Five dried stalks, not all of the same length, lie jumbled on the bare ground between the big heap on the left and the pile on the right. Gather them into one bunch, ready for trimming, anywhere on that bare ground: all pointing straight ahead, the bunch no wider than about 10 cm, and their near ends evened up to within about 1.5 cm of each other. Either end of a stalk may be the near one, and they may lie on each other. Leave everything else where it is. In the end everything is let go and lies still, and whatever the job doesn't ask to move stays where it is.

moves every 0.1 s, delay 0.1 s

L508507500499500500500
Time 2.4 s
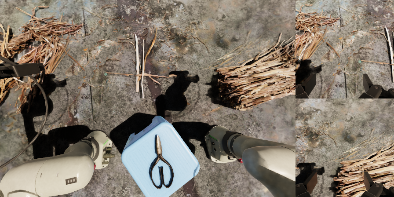C586 R628584290498587550600501503088e618542139 L408590282499589546600499504088e431541134

L517513501497500500500
L531523502495500500492
L537528503495500500492
L545535503494500500488
L549538503493500500494
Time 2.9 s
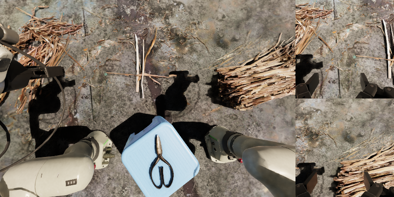C586 R628584290498587550600501503088e618542139 L421601281499592539600499503079e429538137

L552539504492499500490
L552539505493499499494
L551538504493500499489
L551538503493500500493
L551538504492500500489
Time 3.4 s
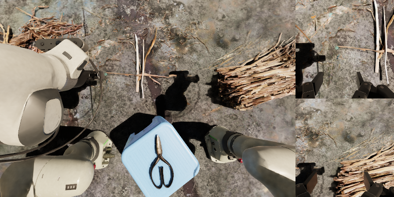C586 R628584290498587550600501503088e618542139 L447621282500597525600499504064e428526153

L552539505492500500494
L552539505492500499489
L552539504493499500494
L552538503493499500489
L550538504493500500494
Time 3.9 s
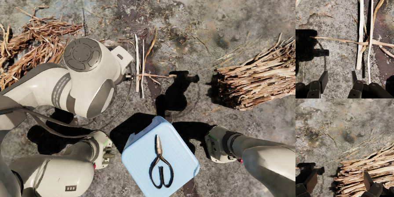C586 R628584290498587550600501503088e618542139 L473642283500599511600500504048e433516183

L544533506493500500491
L538529506494500500500
L529521504496500500494
L522516502
L510508501
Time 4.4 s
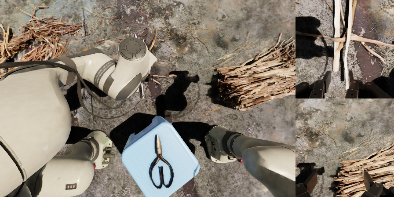C586 R628584290498587550600501503088e618542139 L493657284500600500600500504037e438516211

L504502501
hold
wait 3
L499510501499500500500
L499520501
L500533502
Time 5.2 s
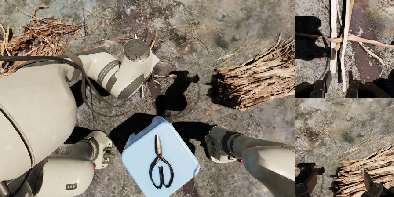C586 R628584290498587550600501503088e618542139 L494660284500600500600500504036e438518216

L501538503
L501534502
L501529502
L501519502
L501515501
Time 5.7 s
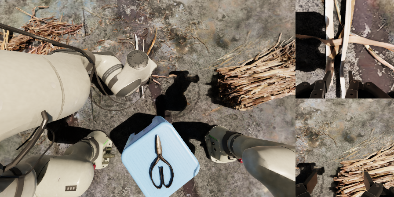C586 R628584290498587550600501503088e618542139 L494677284500600499600500504036e439524231

L502508501500500500463
L501503501500500500463
L501500501500500500467
L500500500500500500477
L500501500500500500488
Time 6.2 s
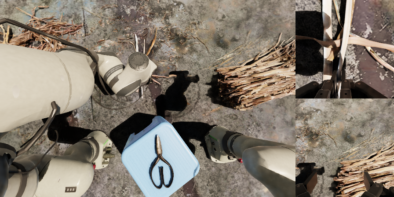C586 R628584290498587550600501503088e618542139 L494679285500600499600500504010e439526234

L500500500500500500492
L501500500500500500492
L501500500500500500492
hold
hold
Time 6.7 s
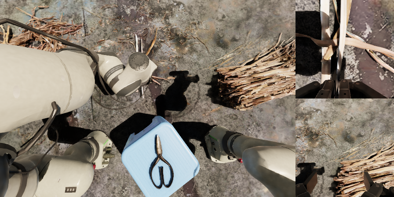C586 R628584290498587550600501503088e618542139 L494679285500600500600500504008e439525233

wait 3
L500492500
L500483500
L498469500
L496461498
L476465499501501500492
L459473500
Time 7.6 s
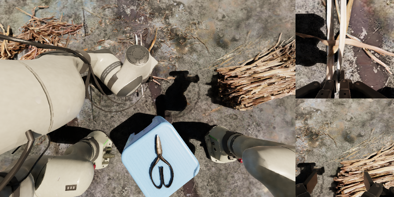C586 R628584290498587550600501503088e618542139 L493667285500600500600500504008e438520223

L439491501502500500492
L436501501502501500492
L436507502503501499492
L436505503503501499492
L444503503503501500492
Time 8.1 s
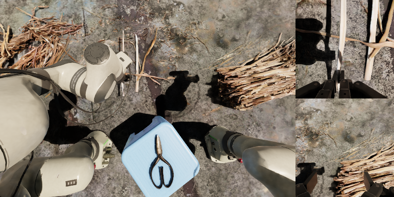C586 R628584290498587550600501503088e618542139 L460664287500600504600500503008e434515208

L451503501503501500492
L465503501
L472503501
L488500501
L497500500
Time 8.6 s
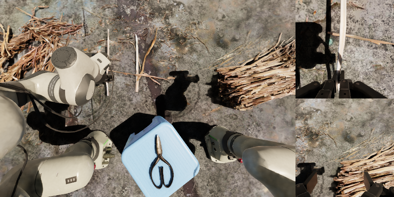C586 R628584290498587550600501503088e618542139 L443665288500600506600500502008e431515206

hold
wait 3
L488503500
L478505500501500500492
L460510500501499500492
L452514500
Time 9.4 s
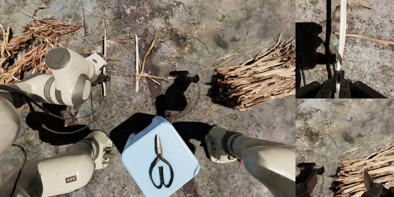C586 R628584290498587550600501503088e618542139 L435667287500600507600500503008e429515209

L454521500501500500492
L462526501
L481530501
L491529502
L498522503
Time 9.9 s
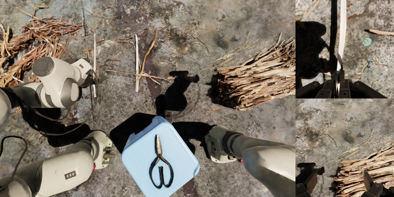C586 R628584290498587550600501503088e618542139 L419678287500600508600499503008e422518220

L499517502
L499508501501500501514
L500503501500500501511
L500500500500500500510
hold
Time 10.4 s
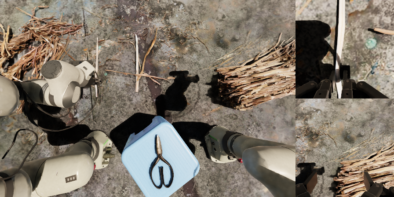C586 R628584290498587550600501503088e618542139 L419684287500600509600500503018e420521228

hold
hold
hold
hold
L500490500
L500479500
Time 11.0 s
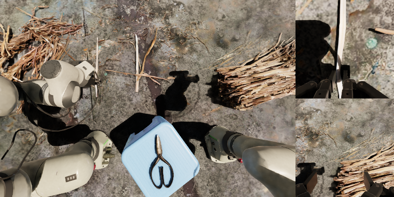C586 R628584290498587550600501503088e618542139 L419683287500600509600500503018e420521226

L501461500499498501500
L504452499499496500500
L526454505499484500500
L543462508498473499500
L557483514497468500507
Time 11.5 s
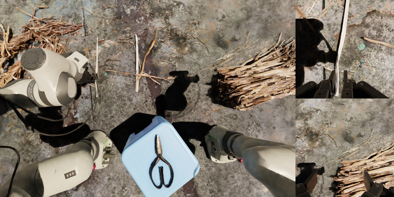C586 R628584290498587550600501503088e618542139 L425664289498600508598500520018e428515206

L556495516497465499507
L554503516497463499508
L557502516497463498500
L558499517498463499506
L558500516498464499500
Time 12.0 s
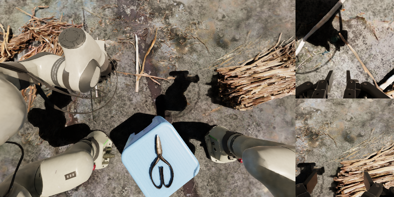C586 R628584290498587550600501503088e618542139 L454661296498600502567500575028e432516211

L550502514499468499506
L544501514499472498500
L531500510499479499500
L523500507499485500500
L511501504500493500500
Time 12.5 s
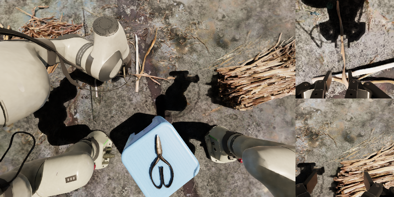C586 R628584290498587550600501503088e618542139 L476661302500600500522500597035e432519222

L503501502
L498501501
hold
hold
hold
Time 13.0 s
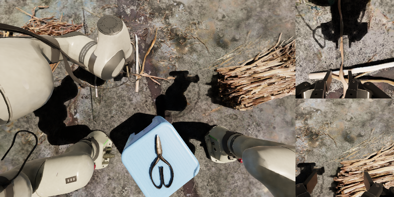C586 R628584290498587550600501503088e618542139 L478661302500600500519500598035e432520225

L499511501
L499522501
L500537501
L501543502
L501538503
L500532503
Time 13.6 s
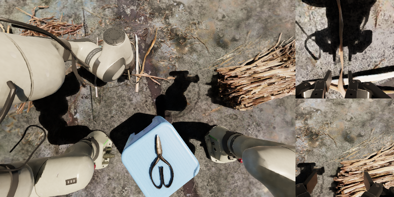C586 R628584290498587550600501503088e618542139 L478675302500600500519500598035e431525235

L500521503
L500516501
L500508502500500501465
L500503501500500501465
L501501501500500500469
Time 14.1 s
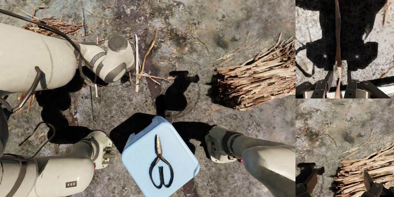C586 R628584290498587550600501503088e618542139 L478684303500600500519500598026e432530243

L500501500500499500479
L499501500500499500490
hold
hold
hold
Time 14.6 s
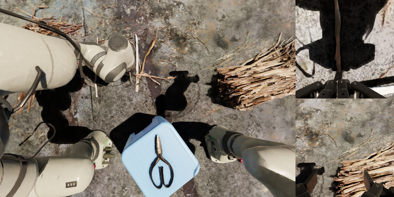C586 R628584290498587550600501503088e618542139 L478684303500600500518500598001e432530242

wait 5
L500491500
L500481500
L500464500
L499455498499501500499
L488457508499514501499
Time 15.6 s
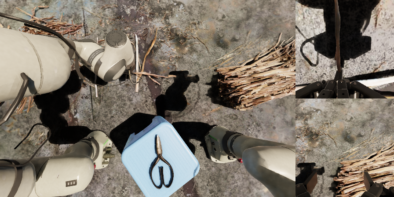C586 R628584290498587550600501503088e618542139 L478675304500600501518499598001e431526237

L477464518499526501499
L468483529499533501499
L467498531500536501499
L468506531501537501499
L467505532501537501499
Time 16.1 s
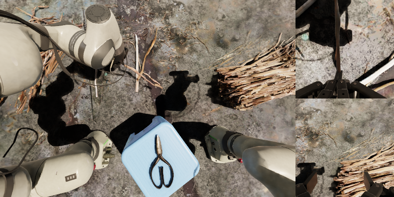C586 R628584290498587550600501503088e618542139 L463665317498600502571500570001e426524233

L466502532501537501499
L468502532501537501499
L472503529501533500499
L474503526501529500499
L482502518500522500499
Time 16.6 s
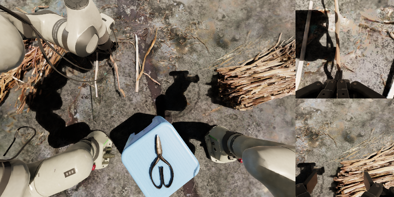C586 R628584290498587550600501503088e618542139 L447666331498600506598500519001e419528240

L488500514500516500499
L495499507500508500499
L499499502
L502499499
L502499499
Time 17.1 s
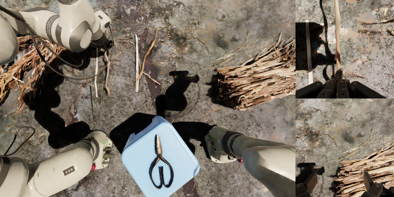C586 R628584290498587550600501503088e618542139 L442667336500600507600500500001e415530242

hold
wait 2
L491501500
L481503500
L466507499499502500499
L460509499
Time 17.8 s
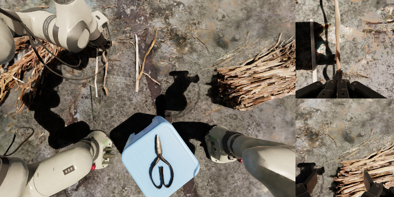C586 R628584290498587550600501503088e618542139 L435668336499600506600501500001e413531243

L466517500
L474525501499501499499
L489529500
L495526503
L500518503
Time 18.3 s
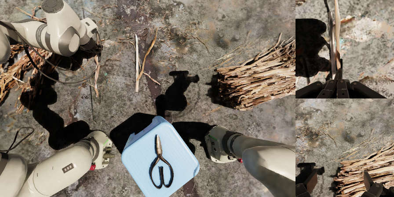C586 R628584290498587550600501503088e618542139 L423678335500600504600500498001e408534246

L501514501
L499507502501500500518
L499504502501500500518
L500501501500500500516
L500501500500500500505
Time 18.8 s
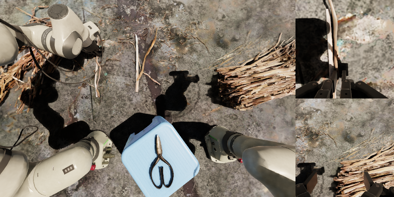C586 R628584290498587550600501503088e618542139 L424682335500600505600500498016e407537249

hold
hold
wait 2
L500491500
L500481500
L504463500
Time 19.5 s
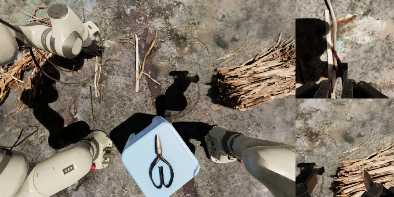C586 R628584290498587550600501503088e618542139 L423681336500600505600500498018e408536248

L508452498499502500500
L529455499499505500500
L546465499498508500500
L563485501498510500506
L564495503498510500506
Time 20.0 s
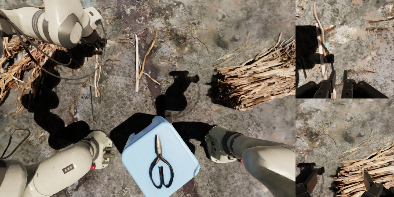C586 R628584290498587550600501503088e618542139 L437662336500600504599500489019e415529240

L563501504498510500507
L563501504498510500500
L563498505499510501505
L563498505499511501500
L563500504499511501505
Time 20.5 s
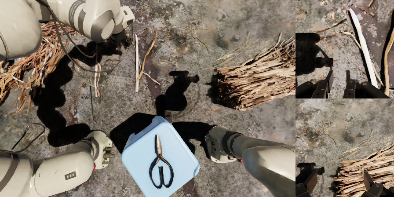C586 R628584290498587550600501503088e618542139 L475661338501600502595500468030e425534248

L562500505498510501500
L554499505499508501500
L547498505499507501500
L533499504499506501500
L525500503499505501500
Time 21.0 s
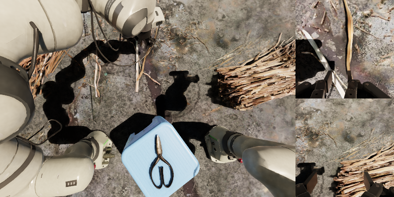C586 R628584290498587550600501503088e618542139 L500661339500600500589500455033e434541255

L512499503
L502498501
L497498500
hold
hold
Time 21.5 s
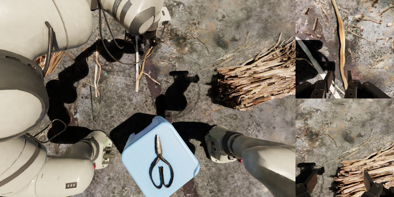C586 R628584290498587550600501503088e618542139 L504662340500600500588500452033e437544257

L500498499
hold
hold
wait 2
L500511500
L500522500
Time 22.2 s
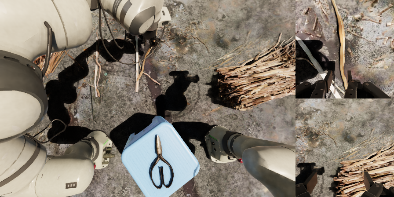C586 R628584290498587550600501503088e618542139 L504662340499600499588500452033e437544257

L501537501
L501542501
L501538501
L501531502
L501521503
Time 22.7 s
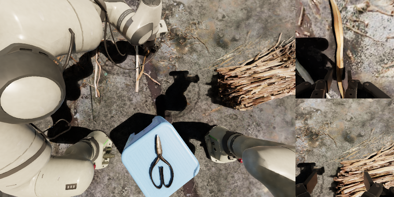C586 R628584290498587550600501503088e618542139 L504680339500600499587500452033e438552262

L501516503
L501508503501500500467
L501503503501500500467
L501500502501500500470
L500501501500500500481
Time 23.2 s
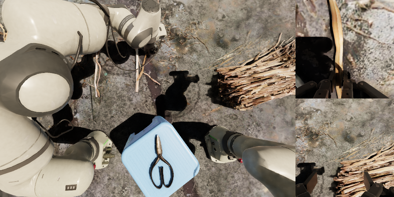C586 R628584290498587550600501503088e618542139 L504684339500600499587500451015e439554263

L500501501500500500488
L500501501500500500488
L500501501500500500488
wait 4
L500492500
L500483499
L500466499
L499455498
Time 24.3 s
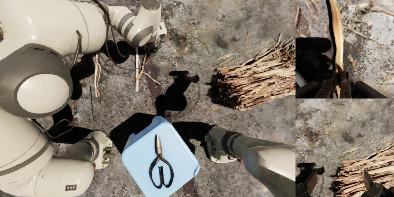C586 R628584290498587550600501503088e618542139 L505681340500600500587500452012e439552262

L481456491500497500490
L464463485500494500490
L444482477501491499490
L439495475501490499490
L437505472501489499490
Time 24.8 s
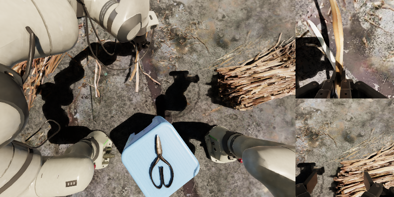C586 R628584290498587550600501503088e618542139 L488664335500600500592501461012e432537251

L438504474501489499490
L438501475502489500490
L438501474502489500490
L445502477502491500490
L452501480501492500490
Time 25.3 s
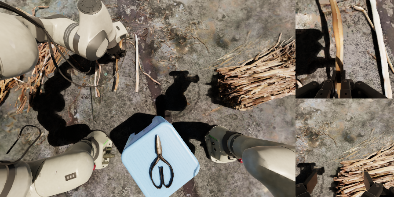C586 R628584290498587550600501503088e618542139 L456667323500600502598501481012e424526237

L466501485501494500490
L474500488500496500490
L488500493
L496498497
L502498499
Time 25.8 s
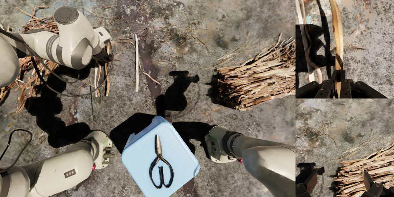C586 R628584290498587550600501503088e618542139 L442667318500600503599501489012e422523232

L501499498
L500499498
L500499498
L500499498
hold
hold
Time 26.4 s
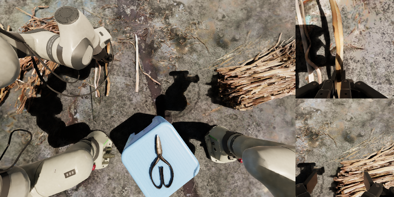C586 R628584290498587550600501503088e618542139 L442667317500600503599501489012e422523231

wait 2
L490500500
L481500500
L466501500499500500490
L460502500
L464511500499500499490
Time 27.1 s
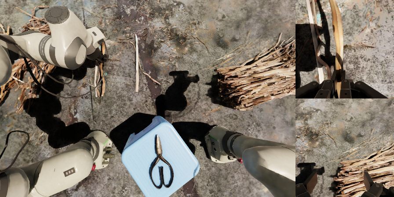C586 R628584290498587550600501503088e618542139 L433667317499600502599501489012e420523231

L471520501
L487527501
L494526503500500500490
L500519503
L500514503
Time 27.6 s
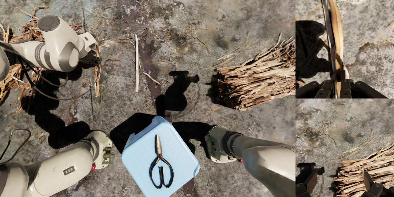C586 R628584290498587550600501503088e618542139 L423677317501600501599499490012e414526237

L499507502500500501514
L498503501500500501511
L500500502500500501511
hold
hold
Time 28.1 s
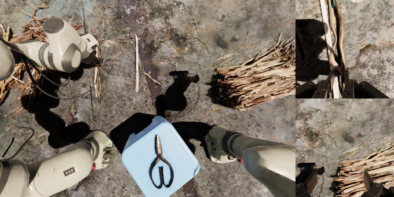C586 R628584290498587550600501503088e618542139 L423680317500600501599500490022e414528239

hold
hold
hold
hold
hold
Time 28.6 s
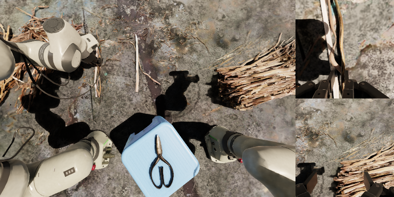C586 R628584290498587550600501503088e618542139 L422680317500600501599500490022e414528239

L500491500
L500481500
L506464498
L511456494
L531462487500499499500
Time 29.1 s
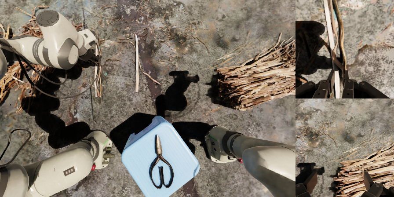C586 R628584290498587550600501503088e618542139 L424670318499600501599501490022e417524233

L547472482
L561489478500498499506
L561496478499497500506
L559501479499497500507
L559501480500497500500
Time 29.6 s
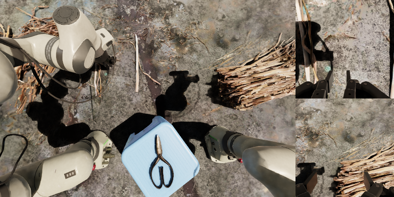C586 R628584290498587550600501503088e618542139 L453661308500600500600500493029e428519222

L559500480500497500500
L558500480500497500500
L550500483
L543500486500498500500
L531500491500498500505
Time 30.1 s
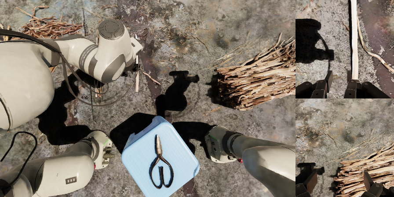C586 R628584290498587550600501503088e618542139 L479661299500600500600500497031e433519221

L524500493500499500505
L511501497
L502501499
L498500500
hold
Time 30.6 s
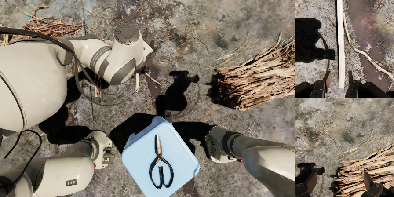C586 R628584290498587550600501503088e618542139 L487661296500600500600500499036e435520223

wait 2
L499511500
L499522500
L500537501
L501543502
L501538503
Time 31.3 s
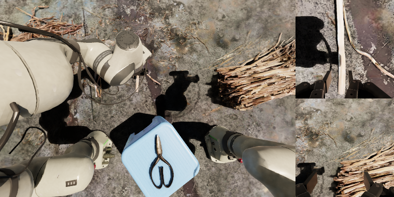C586 R628584290498587550600501503088e618542139 L487671296500600500600500499036e435523231

L501532503
L501521503
L501516501
L501508502500499500464
L500503501500499500464
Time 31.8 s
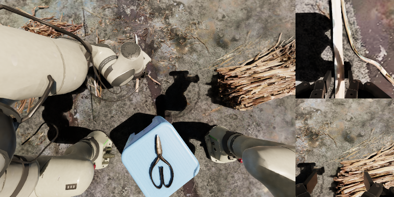C586 R628584290498587550600501503088e618542139 L487684296500600500600500499034e436530242

L501500501500500500467
L500501500500500500478
L500501500500500500483
L500501500500500500483
L500501500500500500483
hold
L500491500
L500481500
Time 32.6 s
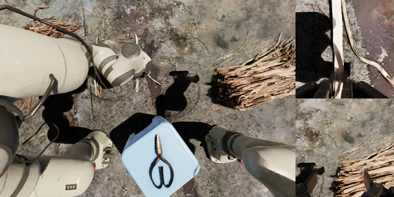C586 R628584290498587550600501503088e618542139 L487684297500600500600500499017e436528239

L499463499
L496454498
L474461493
L453472489
L434492485499499499490
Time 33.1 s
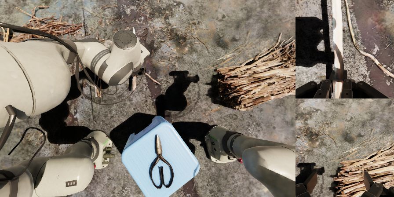C586 R628584290498587550600501503088e618542139 L481667296499600500600501499017e434521227

L432501485
L440507486
L446506489499500499490
L461502492
L471501494
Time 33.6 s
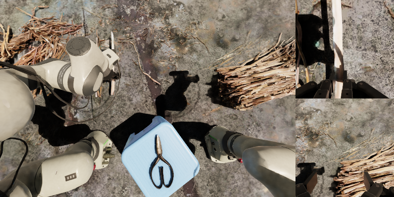C586 R628584290498587550600501503088e618542139 L450668290500600498600500501017e431516214

L487500497
L496500499
hold
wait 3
L492500499
L483500499
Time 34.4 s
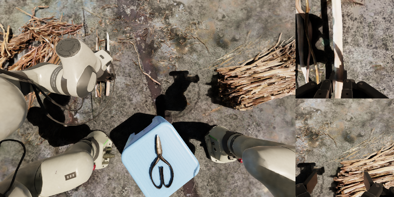C586 R628584290498587550600501503088e618542139 L444668289500600498600500500017e430516213

L468500499
L462500499
L465508499
L471515499500500500490
L484521500
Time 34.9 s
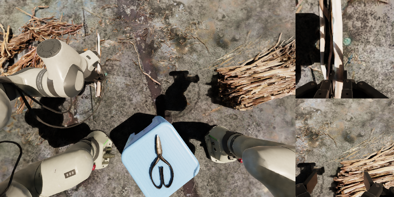C586 R628584290498587550600501503088e618542139 L429669288501600498600499501017e427516214

L490522501
L498517501
L499513501
L499505501500500501514
L499502501500500501509
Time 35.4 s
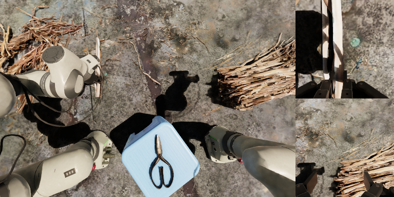C586 R628584290498587550600501503088e618542139 L426678288501600497600499501017e422519223

L499500501500500500509
hold
hold
hold
hold
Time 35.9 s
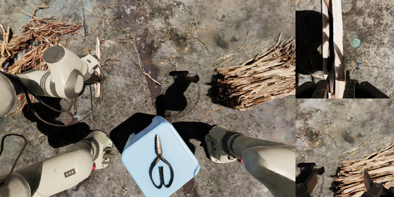C586 R628584290498587550600501503088e618542139 L426678288500600498600500501026e422519222

L500490500
L500480500
L508464503
L516457504500498501500
L536465514500496500500
L551478522500495500500
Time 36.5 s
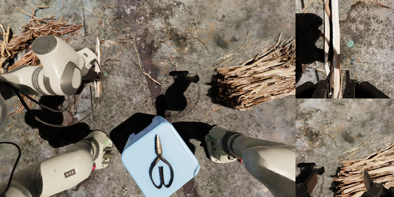C586 R628584290498587550600501503088e618542139 L430664291500600498600500503026e428516212

L561494528500494499500
L559500528500493500500
L557501528500493501506
L558501528500494501506
L558500528500494500506
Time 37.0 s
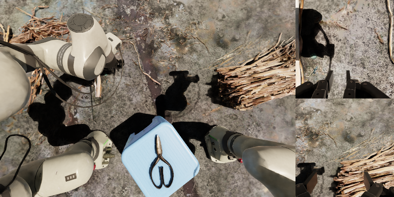C586 R628584290498587550600501503088e618542139 L460661304500600499599500514030e430519221

L557500528500494500500
L550500525501494501500
L544500522501495501500
L531500516500496501500
L523500513
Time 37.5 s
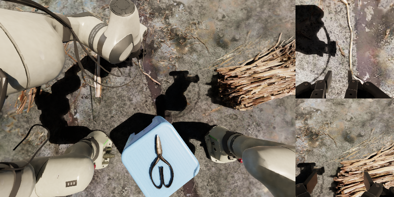C586 R628584290498587550600501503088e618542139 L487661316501600500597499523034e433526236

L511500507
L504500502
hold
hold
hold
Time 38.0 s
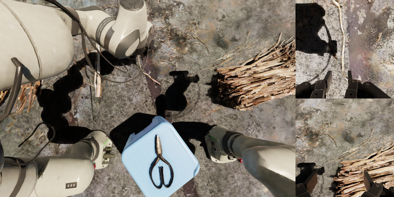C586 R628584290498587550600501503088e618542139 L491661319500600499597500524034e435528240

hold
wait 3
L500511500
L500522499
L501537500
L501543501
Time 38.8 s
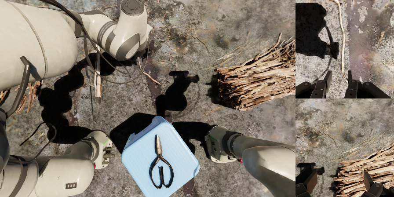C586 R628584290498587550600501503088e618542139 L491667318500600499597500524034e436530242

L501538502
L501531503
L500520503
L500515502
L500508502501500500466
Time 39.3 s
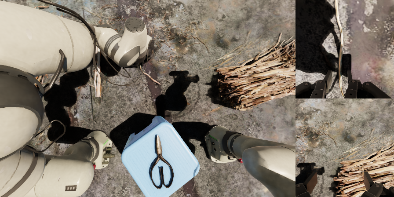C586 R628584290498587550600501503088e618542139 L491683318500600499597500524034e438538251

L500503502501500500466
L499501501500500500470
L499501500500500501480
L499501500500500501490
L499501500500500501493
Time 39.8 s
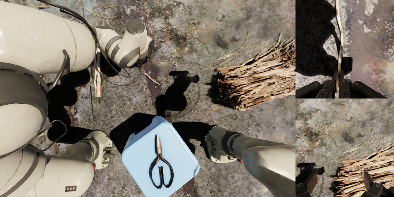C586 R628584290498587550600501503088e618542139 L491684318500600500597500524006e438538251

L499501500500499500493
L499501500500500500493
L499492500
L500483500
L499467500
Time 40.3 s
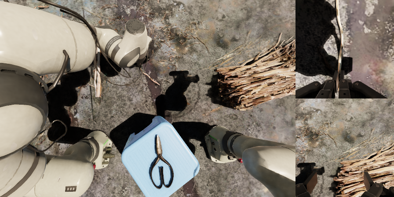C586 R628584290498587550600501503088e618542139 L491683319500600500597500524006e438537250

L499458498
L480461495499505500493
L462468492499510500493
L442487491500514499493
L437499490500516499493
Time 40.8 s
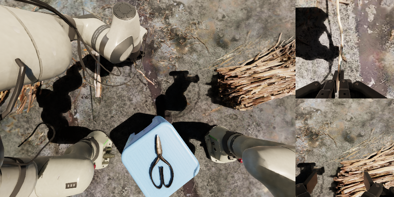C586 R628584290498587550600501503088e618542139 L477665317499600500599501511006e432527238

L437507488500517499493
L438505490501517499493
L445501492501514499493
L452502492501512499493
L467502495500510499493
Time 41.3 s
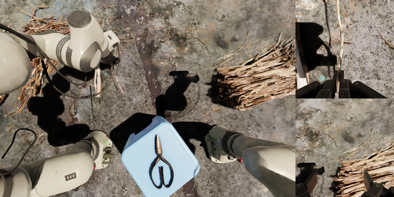C586 R628584290498587550600501503088e618542139 L448668313499600500599501486006e425522231

L474501496500507500493
L489499498500504500493
L497498499
L502499500
hold
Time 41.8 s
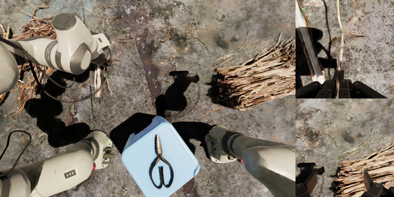C586 R628584290498587550600501503088e618542139 L439669311500600500597500477006e423521229

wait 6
L491499499
L483499499
L470500498500499500493
L465501498
L465504498
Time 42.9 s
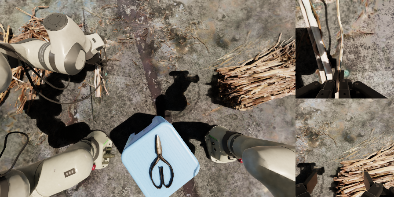C586 R628584290498587550600501503088e618542139 L429669311500600500598500478006e421521228

L469506498499500500493
L479512499
L486517501
L494516502
L497513501
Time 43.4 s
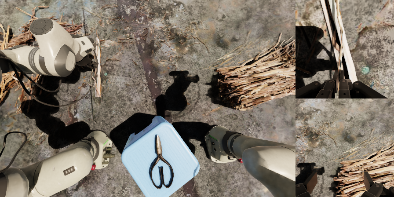C586 R628584290498587550600501503088e618542139 L419673310500600499598500478006e417522230

L499506502500500500514
L500503502500500500510
L500501502500500500510
hold
hold
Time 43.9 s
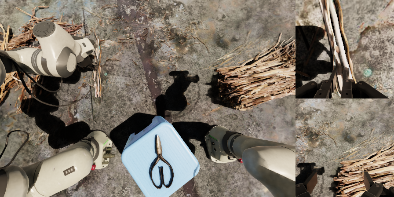C586 R628584290498587550600501503088e618542139 L419676310500600500598500478016e416524232

hold
hold
hold
L499491500
L499482500
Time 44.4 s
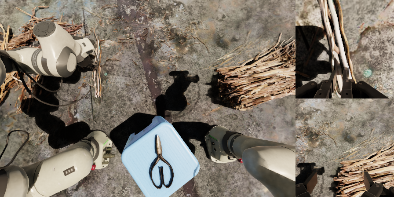C586 R628584290498587550600501503088e618542139 L419676310500600500598500478016e416523231

L500466498
L500458497
L493450491500497500500
L487447487500494500500
L476451478500491500500
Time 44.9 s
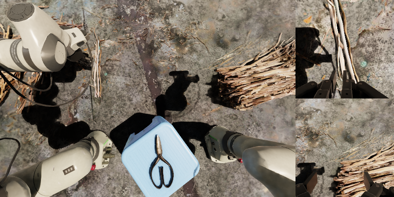C586 R628584290498587550600501503088e618542139 L416653309500600500599500483016e423517216

L471457474499489499500
L469468475499489499500
L474473479500490500500
L483481484500493500500
L487486486500495500500
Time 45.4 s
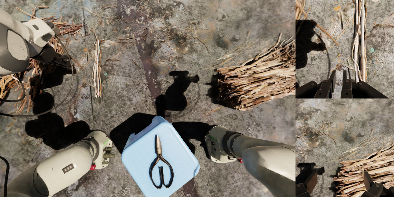C586 R628584290498587550600501503088e618542139 L403637299500600500600500500016e430514198

L493494493
L498499497
L501501499
hold
hold
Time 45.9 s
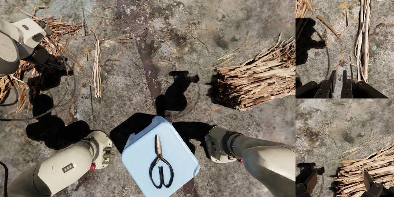C586 R628584290498587550600501503088e618542139 L401635297500600500600500503016e432514195

hold
hold
hold
hold
hold
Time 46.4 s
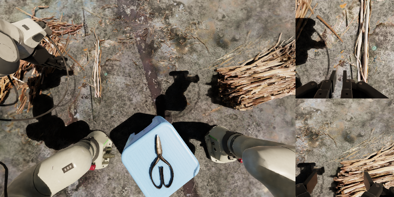C586 R628584290498587550600501503088e618542139 L401635297500600500600500503016e432514195

hold
hold
hold
hold
hold
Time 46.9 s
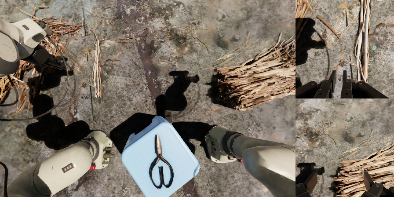C586 R628584290498587550600501503088e618542139 L401635297500600500600500503016e432514195

done
